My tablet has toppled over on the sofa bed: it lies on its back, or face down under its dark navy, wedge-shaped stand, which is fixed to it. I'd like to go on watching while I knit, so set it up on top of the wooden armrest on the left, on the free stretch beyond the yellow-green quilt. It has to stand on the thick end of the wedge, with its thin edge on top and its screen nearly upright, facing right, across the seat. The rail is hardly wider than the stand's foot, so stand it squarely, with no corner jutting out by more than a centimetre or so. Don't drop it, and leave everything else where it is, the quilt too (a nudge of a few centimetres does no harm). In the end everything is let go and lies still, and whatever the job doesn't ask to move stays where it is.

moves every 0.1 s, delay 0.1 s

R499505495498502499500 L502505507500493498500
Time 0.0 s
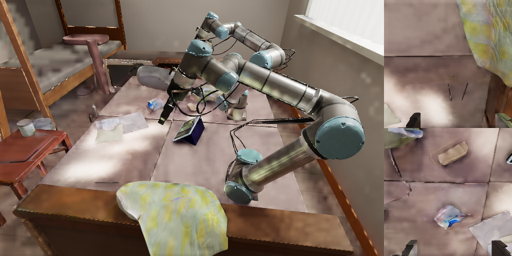C533 R494607652452588506488501401087 L466607441454588508485500401087

R498511491497504497500 L505509515501486497500
R497518485495506496500 L508515525502478495500
R496523480493508494500 L510519532502471494500
R496529475492510493500 L512524540502463492500
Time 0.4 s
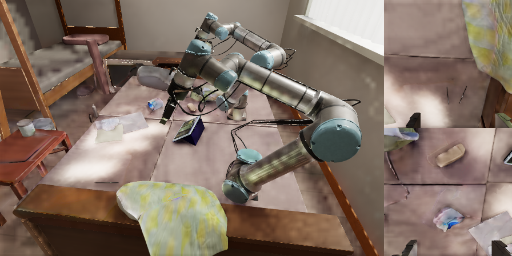C533 R493610649454589505484498401087 L467609445456590503497502400087

R495534470490511492500 L514528547503457491500
R494540465489513491500 L517533555503450489500
R494544462487515489500 L519536561503444488500
R493548458486516488500 L521539566503440487500
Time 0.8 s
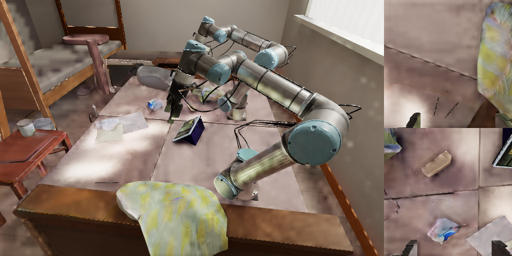C533 R492617643460592502476492403087 L470615455464593493528503404087

R493550456486517488500 L523541570503436486500
R493551455485517488500 L524542573503434486500
R493552454485517487500 L525543575503433485500
R493552454485518487500 L525543575503433485500
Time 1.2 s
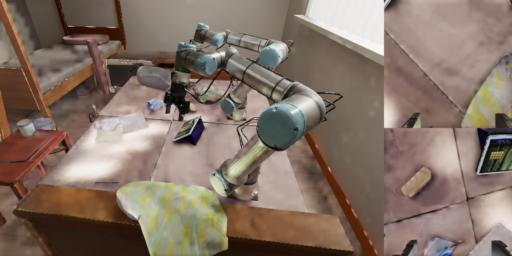C533 R490630632470595495460482410087 L476626473485597481577499436087

R493552453485518487500 L524543576503433485500
R492552453485518487500 L524543576504433485500
R492552453485518487500 L524543576504433485500
R492552453485518487500 L523543577504433485500
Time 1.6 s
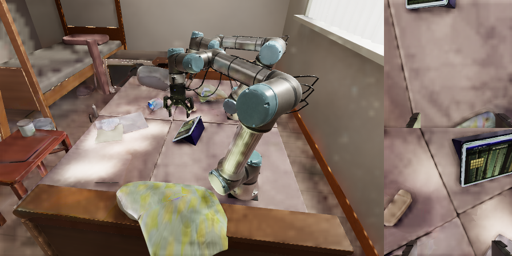C533 R488642621479597486445477420087 L482637491509598483598489486087

R493552453485518487500 L523543578504433484500
R493551453485517488500 L522542576504434484500
R493550454485517488500 L521542575504435484500
R493547456486516488500 L520540571504438485500
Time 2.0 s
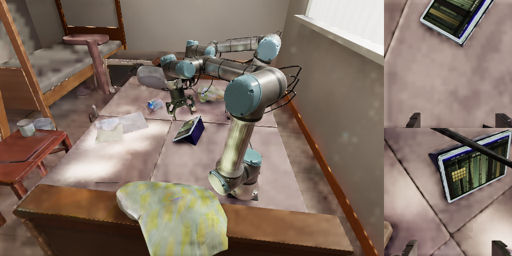C533 R486655609486596476431473432087 L488647510527596497589476539087

R494545459486515489500 L519538567503442486500
R494541463488514490500 L517534560503447487500
R495537466489513491500 L516531555503452488500
R495532471490511492500 L514526548503459490500
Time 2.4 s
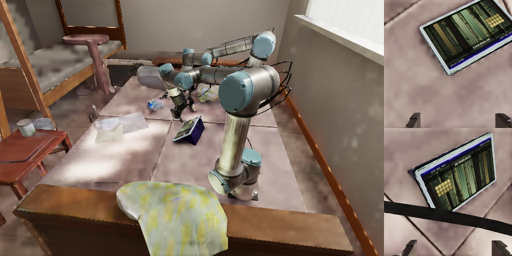C533 R484665600491594467421473445087 L492656525535592515558466574087

R496528474492510493500 L512523542502464491500
R496524478493508494500 L510520536502469493500
R497521480494507495500 L509517531502473494500
R498515486495505496500 L507513522501481495500
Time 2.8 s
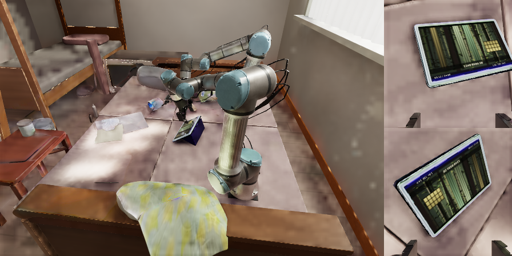C533 R483671594493592462416474453087 L495661535535590527531462587087

R499510491497503497500 L505508514501488497500
R499506495 L503505508500493498500
R500503497 L502503504500497499500
R500502498 L501501502
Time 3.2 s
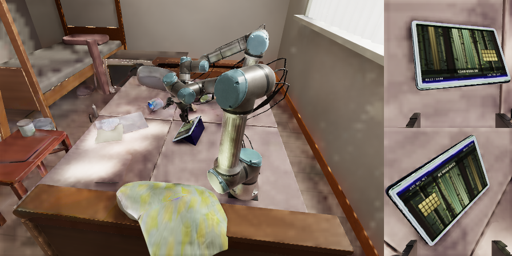C533 R483674592494591460414475456087 L496663538534589531522460589087

hold
hold
hold
hold
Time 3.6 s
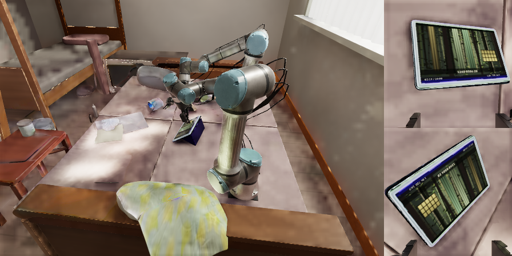C533 R483674592495591459414475456087 L496663539535589531521460589087

hold
R504507498496497499500 L496509501500500496500
R509513496493495497500 L491519502499499491500
R516524493485488493500 L485533504498498482500
R522532491478483489500 L480544506497496474500
R526538488471477485500 L477553507496495465500
R528541487466474483500 L475559508496495460500
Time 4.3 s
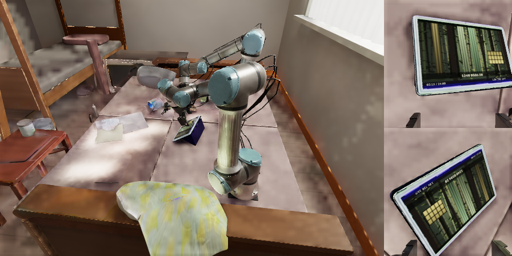C533 R486679590503587450417475451087 L494670540545584530515460590087

R528542486464473482500 L475562508496494458500
R527543485463473482500 L475564509496494457500
R524542485469478485500 L478562509497495465500
R522541486475482489500 L481560509497495472500
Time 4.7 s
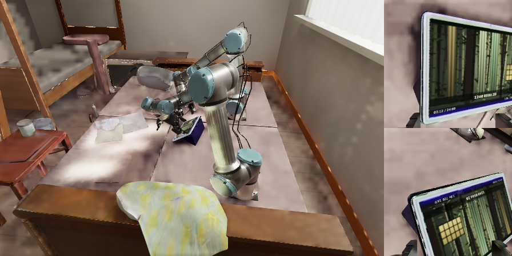C533 R493690586528567431425471441087 L488685542570566529498462592087

R516535488484489493500 L487551508498497482500
R512530489490493496500 L492543507499498489500
R507520490495496498500 L497529508499499494500
R502512490498498499500 L500518508500499497500
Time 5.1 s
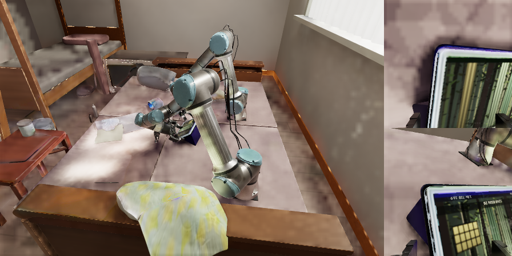C533 R497699583541553426430466437087 L485698544580552530488465593087

R500507491 L501510508
R499503492 L501505508
R499502494 L501502506
R499501496 L501501505
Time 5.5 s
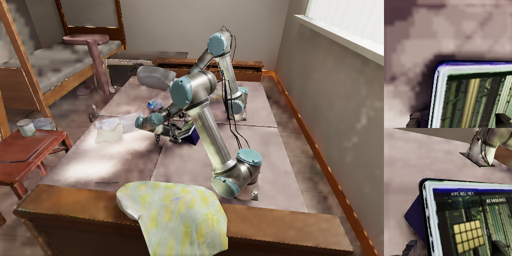C533 R498701581542552425430466437087 L485701546581551531487465593087

R499500497 L501500504
R499500498 L501500503
L500500503
L500499502
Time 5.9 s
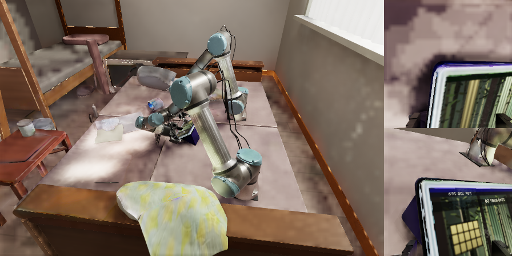C533 R498701580542552426430466437088 L485701546581551531487466593088

L500499502
L500499502
L500499502
L500499502
L500499502
L500499502
L500499502
L500499502
L500499502
L500499502
L500499502
R498493499500500502500 L499493502501500503500
R497487499501500505500 L498487502502500505500
R494479499503500510500 L496479503504500510500
R492472500505500515500 L493471503506500514500
R488470500507501520500 L489469503508500520500
R484468500508501525500 L485467504509500525500
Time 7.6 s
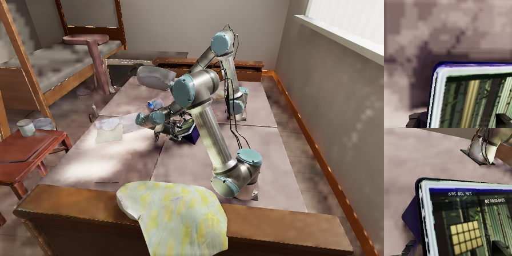C533 R496696580538557428434462435088 L484697546576557532490462592088

R478469501510501530500 L479468504511500530500
R473470501511500534500 L474469505512500533500
R467471502512500537500 L468470506513500536500
R462472503513500539500 L463471506514500538500
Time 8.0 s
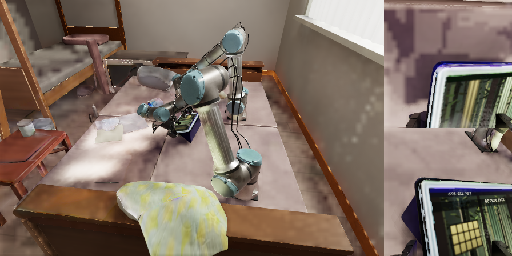C533 R492690581524570432442454432088 L480691547563569536499454589088

R458475503513500540500 L458473507515500540500
R455477503513500540500 L455475507515500541500
R452480504514500540500 L453478507515500541500
R451482504514500541500 L452481507515500541500
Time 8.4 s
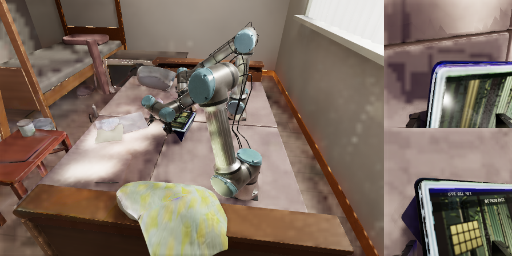C533 R481685582496582442461446426088 L469685548535582546518446582088

R450485504514500541500 L451484507515500541500
R450488504514500541500 L451487507515500541500
R451492504514500541500 L451491507515500541500
R452495504514499541500 L452494507515500541500
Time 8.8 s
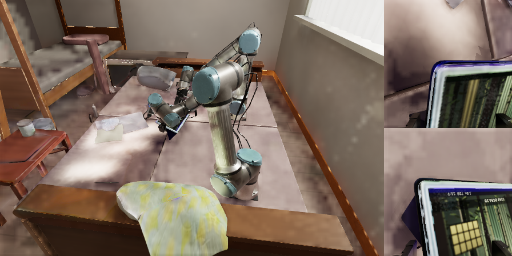C533 R470682583472583451477445420088 L458683549510583555534445576088

R456499504514499540500 L455498507515500540500
R459502503513499540500 L458501506515501539500
R464507502512500537500 L464506505514501537500
R468511502512500536500 L468510504513501535500
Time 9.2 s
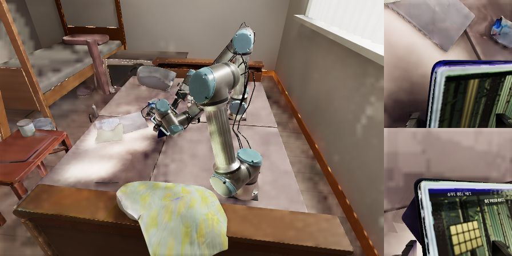C533 R459682585446574461495451413088 L447683551483574565552451570088

R474514501511500532500 L474514504512500532500
R479517500510500529500 L479517503511500529500
R484517500509499525500 L484517503509500525500
R488517499508499522500 L488516503508500522500
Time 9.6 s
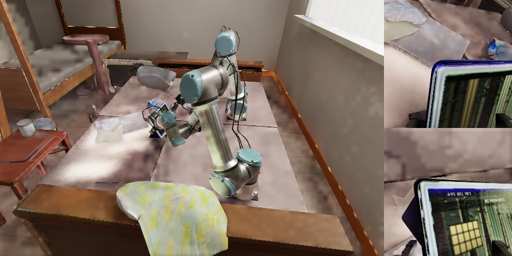C533 R451686586425558468508461408088 L439687552463558572565461565088

R491514499506499519500 L492513503507501519500
R493512498506499517500 L494511503506501517500
R495508498504500512500 L497507502505501512500
R497505498503500508500 L499504502503501508500
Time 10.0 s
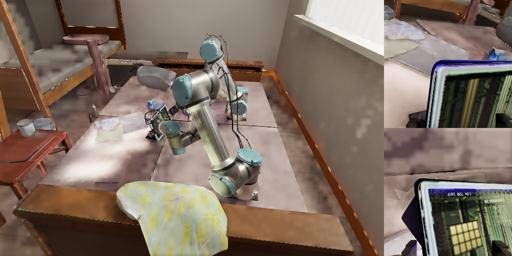C533 R449690586418549471514467407088 L437690552456549575570467563088

R499502498501500505500 L500502502502501505500
L501500502
L501499502
L501499503
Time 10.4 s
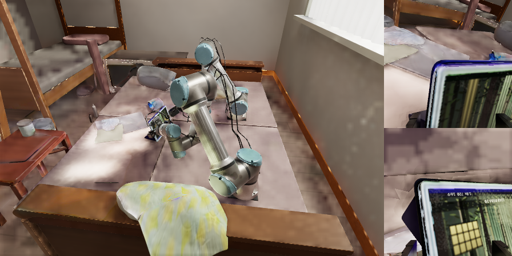C533 R449691586415545472515469406088 L436691552454545576572470562088

L501499503
L501499503
L501498503
L501498503
L501498502
L502498502
L502498502
R500500501 L501499501
R501501503 L500500499
R505499504 L502498495
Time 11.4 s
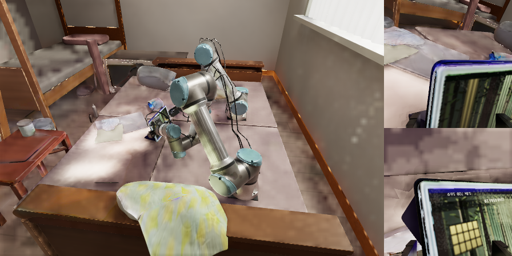C533 R449691586415545472515469406088 L436691552453545576572470562088

R509496505 L505495491
R519487508 L510487482
R527479512 L515478474
R529471513502500496500 L515473474494505501500
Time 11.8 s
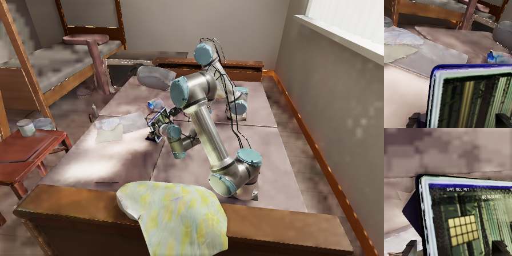C533 R451690587415545471516469406087 L438690550454545577573470561087

R528466512503500493500 L514471477488510501500
R525457513505500487500 L511467484479518502500
R523450513507500483500 L509463491473524503500
R522441518508500478500 L507458499466531504500
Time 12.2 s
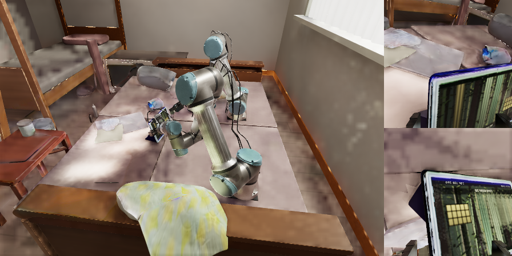C533 R457682589418550472514470406087 L441684545459552575578476558087

R522435522509500475500 L506453505462535505500
R521431530510500473500 L504452512459538505500
R521426538510500471500 L503451516457540505500
R523425547511500469500 L501453524455541505500
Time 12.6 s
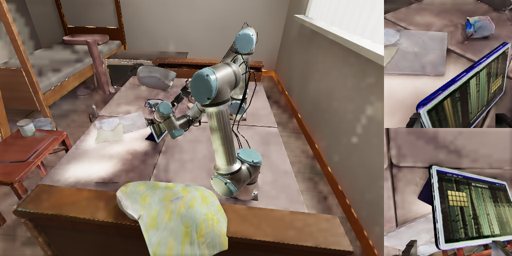C533 R461669594429566476509474404087 L442674547478574563593496537087

R525424555511500468500 L499456530454543505500
R527427562512500467500 L498464535454543505500
R528431568512500467500 L496472539454542505500
R527440566511500470500 L496486537458538504500
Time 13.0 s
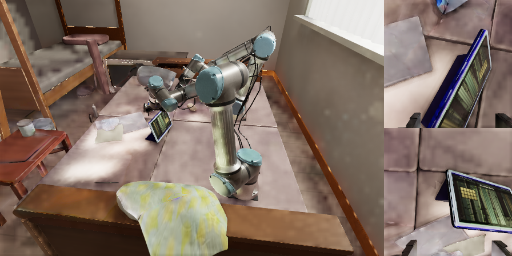C533 R464657604443580481504480402087 L441666553490590542599507509087

R525450562509500473500 L496496534463534503500
R521463551507500478500 L496503527470528503500
R516474542506500483500 L497507522476523502500
R511484529504500489500 L497506514484515502500
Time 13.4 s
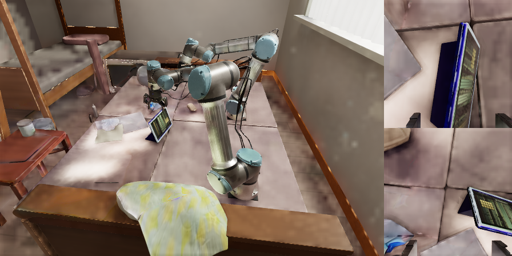C533 R470643620465593488500487401087 L440664562495599511596508474087

R507490519503500493500 L498505509490510501500
R504494511501500496500 L499503505494505501500
R502497506 L499501502497503500500
R501498503
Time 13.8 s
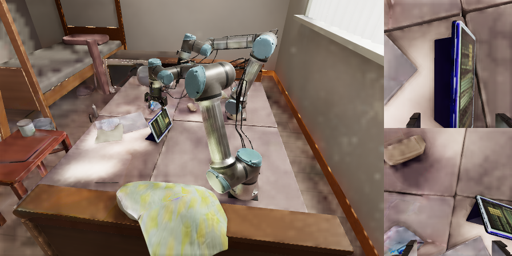C533 R471641624470595490499489401087 L440666564494600503594506467087

R501499502
hold
hold
hold
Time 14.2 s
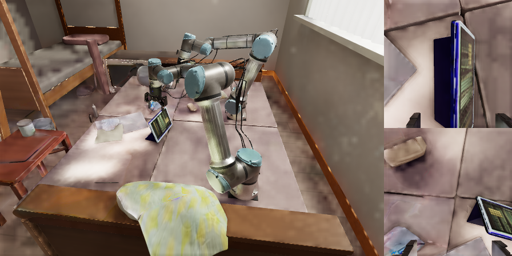C533 R472641624471595490499489401087 L440666565495600502594506465087

hold
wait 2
L501509502500499500487
L502517505500499500487
L503530507500499500487
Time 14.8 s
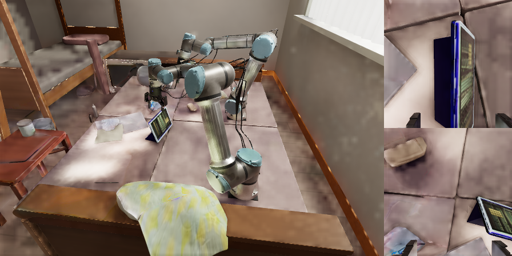C533 R472641624471595490499489401087 L440666565494600502594506465087

L504540509
L504547509
L503551507
L502546505
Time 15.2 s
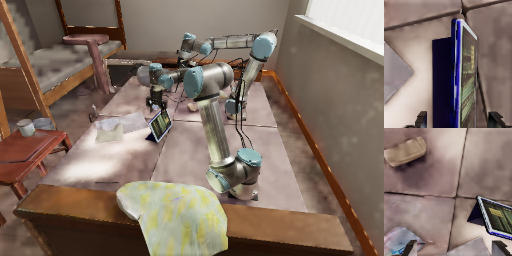C533 R472641624471595490499489401087 L440674567495600502594506466074

L501540504
L501526502500500500460
L500514502500500500460
L500505501500500500460
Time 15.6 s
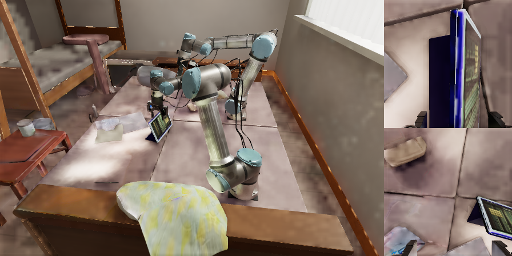C533 R472641624471595490499489401087 L440684568494600502594506466074

L501500501
L501498500500500500460
L501497500500500500460
L501497500500500500463
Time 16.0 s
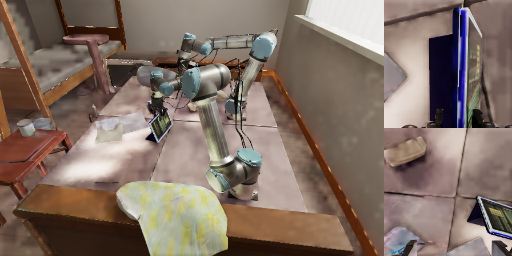C533 R472641624471595490499489401087 L440684568494600502594506466037

L501497500500500500463
L501497501500500500463
L501498501
L500498501
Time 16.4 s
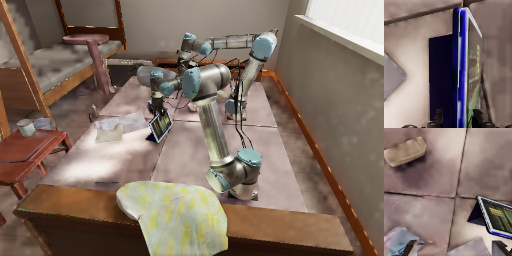C533 R472641624471595490499489401087 L440684567495600502594506466037

L500498501
L500498501
hold
hold
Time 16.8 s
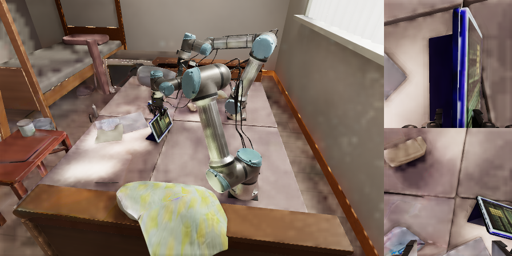C533 R472641624471595490499489401087 L441684568494600502594506466037

hold
L499491499
L499481498
L497469494
L495459489
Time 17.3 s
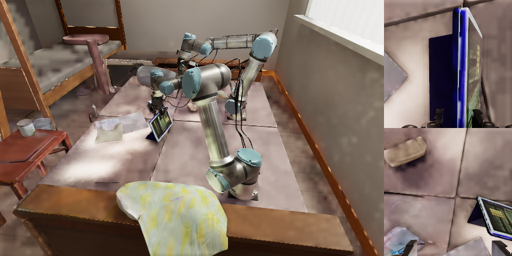C533 R472641624471595490499489401087 L441682568494600502594506466037

L490450479500495500490
L485444471500491500490
L479438457500485500490
L473435446500479500490
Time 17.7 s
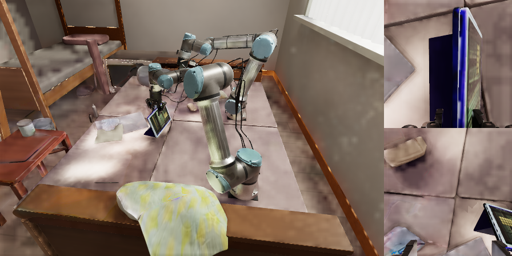C533 R472641624471595490499489401087 L439671564494600502595506469037

L467434431500473500490
L462434419500468500490
L458437409500463500490
L455440401500460500490
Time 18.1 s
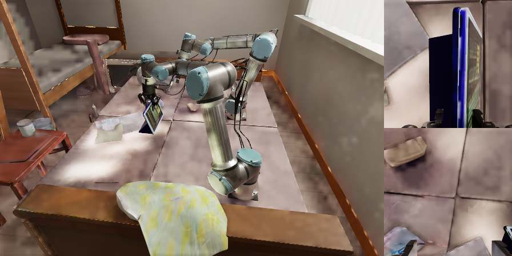C533 R472641624471595490499489401087 L430653547494600501600506493037

L454446396500457500490
L453450392499454500490
L454455389499453500490
L454459387499451500490
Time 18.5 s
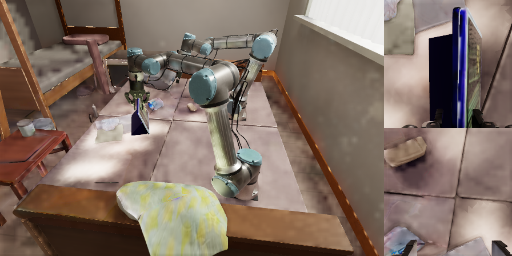C533 R472641624471595490499489401087 L420641525494600499597506524037

L454464385500451500490
L455467384500451500490
L455471382500451500490
L456475381500452500490
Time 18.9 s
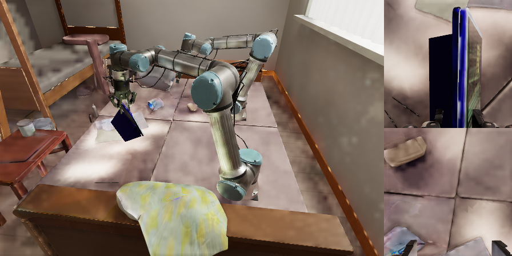C533 R472641624471595490499489401087 L408631498495600496580506560037

L457479380500454499490
L458482379500456499490
L460486380500459499490
L462489382500462499490
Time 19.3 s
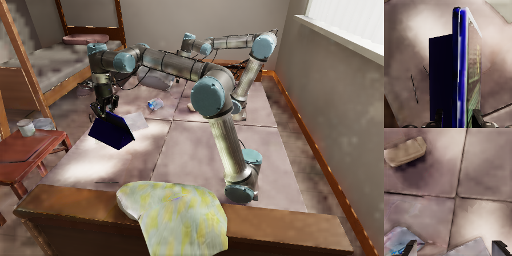C533 R472641624471595490499489401087 L397625470497600495551506586037

L465492386500466500490
L468495390500471500490
L472498398500479500490
L475500405500487499490
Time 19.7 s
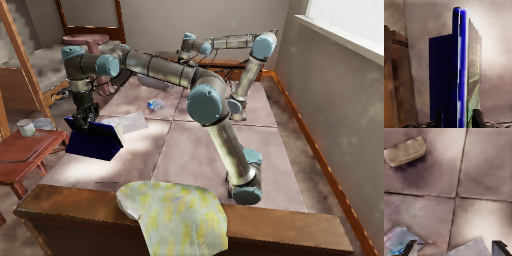C533 R472641624471595490499489401087 L388622443498600494524506597037

L479502414500492499490
L482504422500496499490
L485505431
L487506439
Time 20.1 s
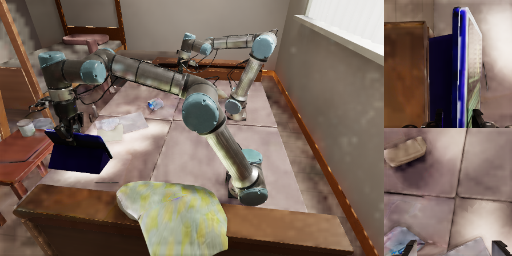C533 R472641624471595490499489401087 L383622422499600494515506599037

L489506446
L491507452
L494506465
L496505476
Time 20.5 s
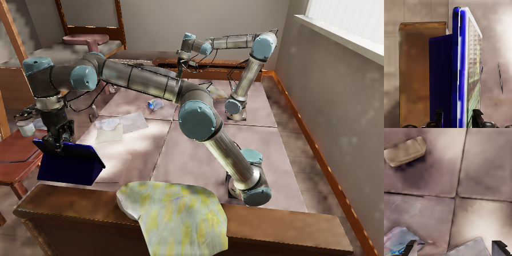C533 R472641624471595490499489401087 L380623409499600494515506599037

L498504486
L499504492
L499503496
L499503498
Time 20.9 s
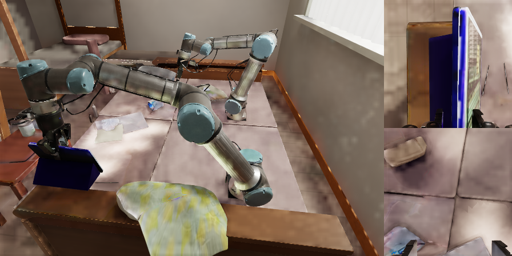C533 R472641624471595490499489401087 L379623405499600494515506599037

L499503499
L500502499
hold
hold
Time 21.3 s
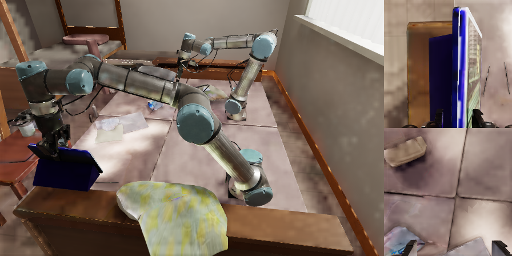C533 R472641624471595490499489401087 L379624404499600494515506599037

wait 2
L500499494
L499497487499500500490
L498496476
L497495467498501500490
L497502462
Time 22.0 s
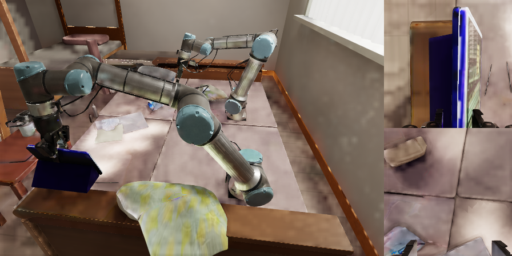C533 R472641624471595490499489401087 L379623402500600494515506599037

L497508461497501499490
L497519468
L498528476
L498530485
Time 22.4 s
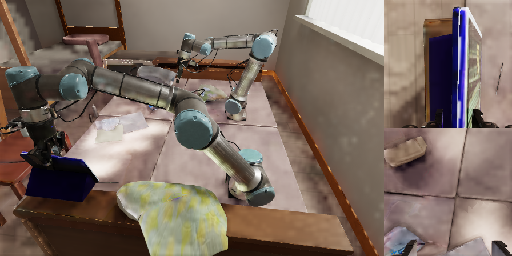C533 R472641624471595490499489401087 L378625393500600492516508598037

L499531491
L500524496
L500518498
L500513499
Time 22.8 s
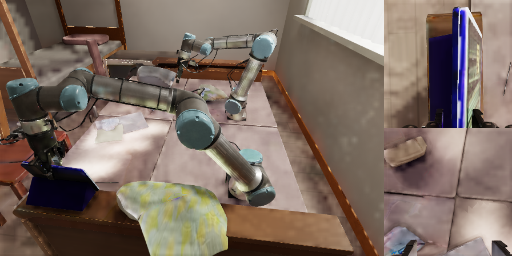C533 R472641624471595490499489401087 L378633390501600491516508598037

L500509499
L500505499
L500502499
hold
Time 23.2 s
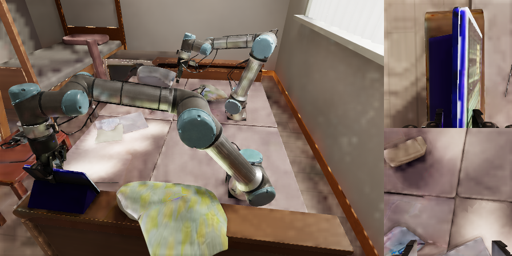C533 R472641624471595490499489401087 L378636390501600491516509598037

hold
hold
L500498500
hold
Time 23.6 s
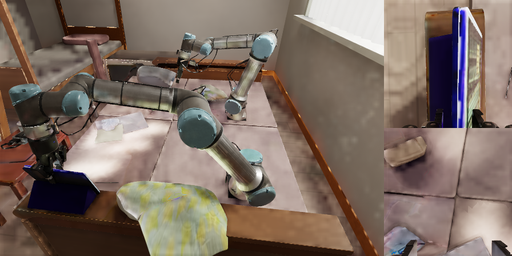C533 R472641624471595490499489401087 L378636390500600491516509598037

hold
L500499500500500500529
L500500500500500500529
L500500500500500500529
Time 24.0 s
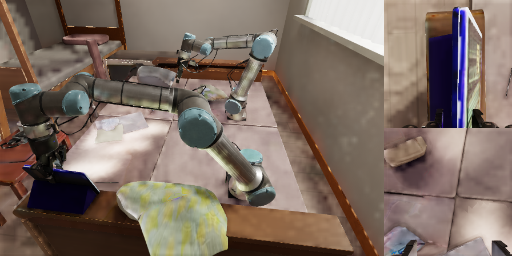C533 R472641624471595490499489401087 L378636390500600491516509598037

L500500500500500500529
L500500501500500500524
L500501501500500500507
hold
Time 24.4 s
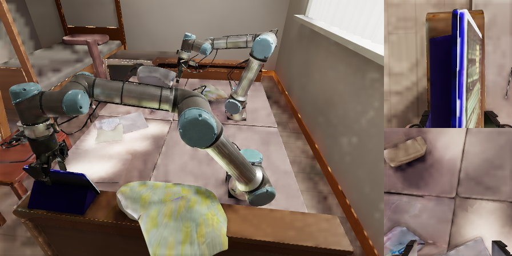C533 R472641624471595490499489401087 L378636390500600491516509598066

hold
hold
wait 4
L501483499500500500509
L502466499500500500509
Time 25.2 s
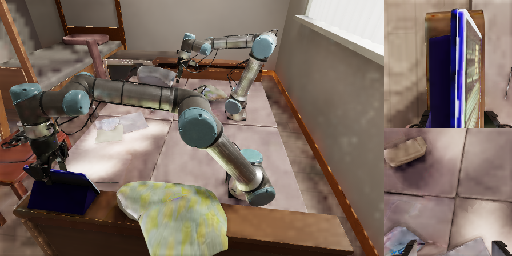C533 R472641624471595490499489401087 L378636390500600491516509598066

L507447498500500500509
L512437498500500499509
L520438497
L527442495
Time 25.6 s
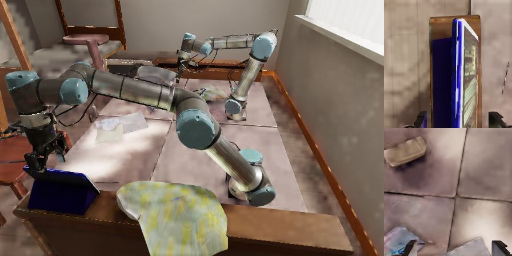C533 R472641624471595490499489401087 L379624390500600491516509598075

L523459496
L517474496
L510484497
L506491498
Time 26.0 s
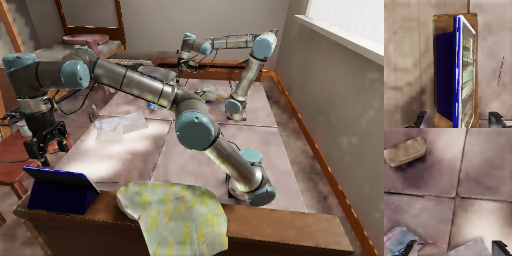C533 R472641624471595490499489401087 L384614389501600491516509598075

L503496498
L502498498
L501499499
hold
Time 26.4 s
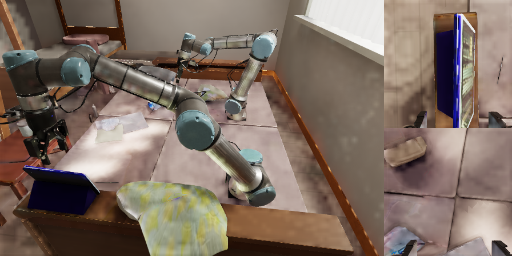C533 R472641624471595490499489401087 L385612389501600491516509598075

hold
hold
hold
hold
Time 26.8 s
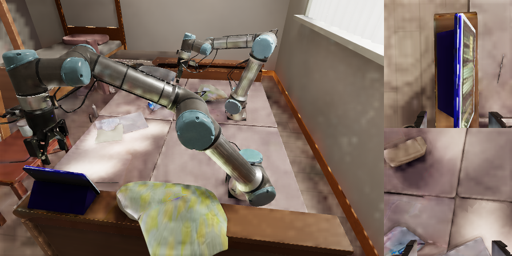C533 R472641624471595490499489401087 L385612389501600491516509598075

hold
hold
hold
hold
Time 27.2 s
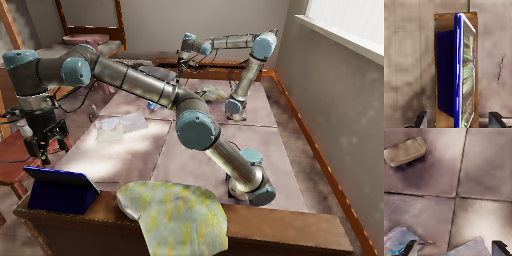C533 R472641624471595490499489401087 L385612389501600491516509598075

hold
hold
hold
hold
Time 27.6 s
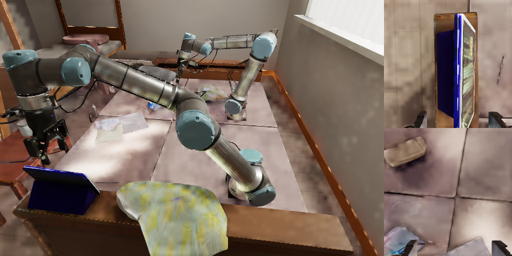C533 R472641624471595490499489401087 L385612389500600491516509598075

done
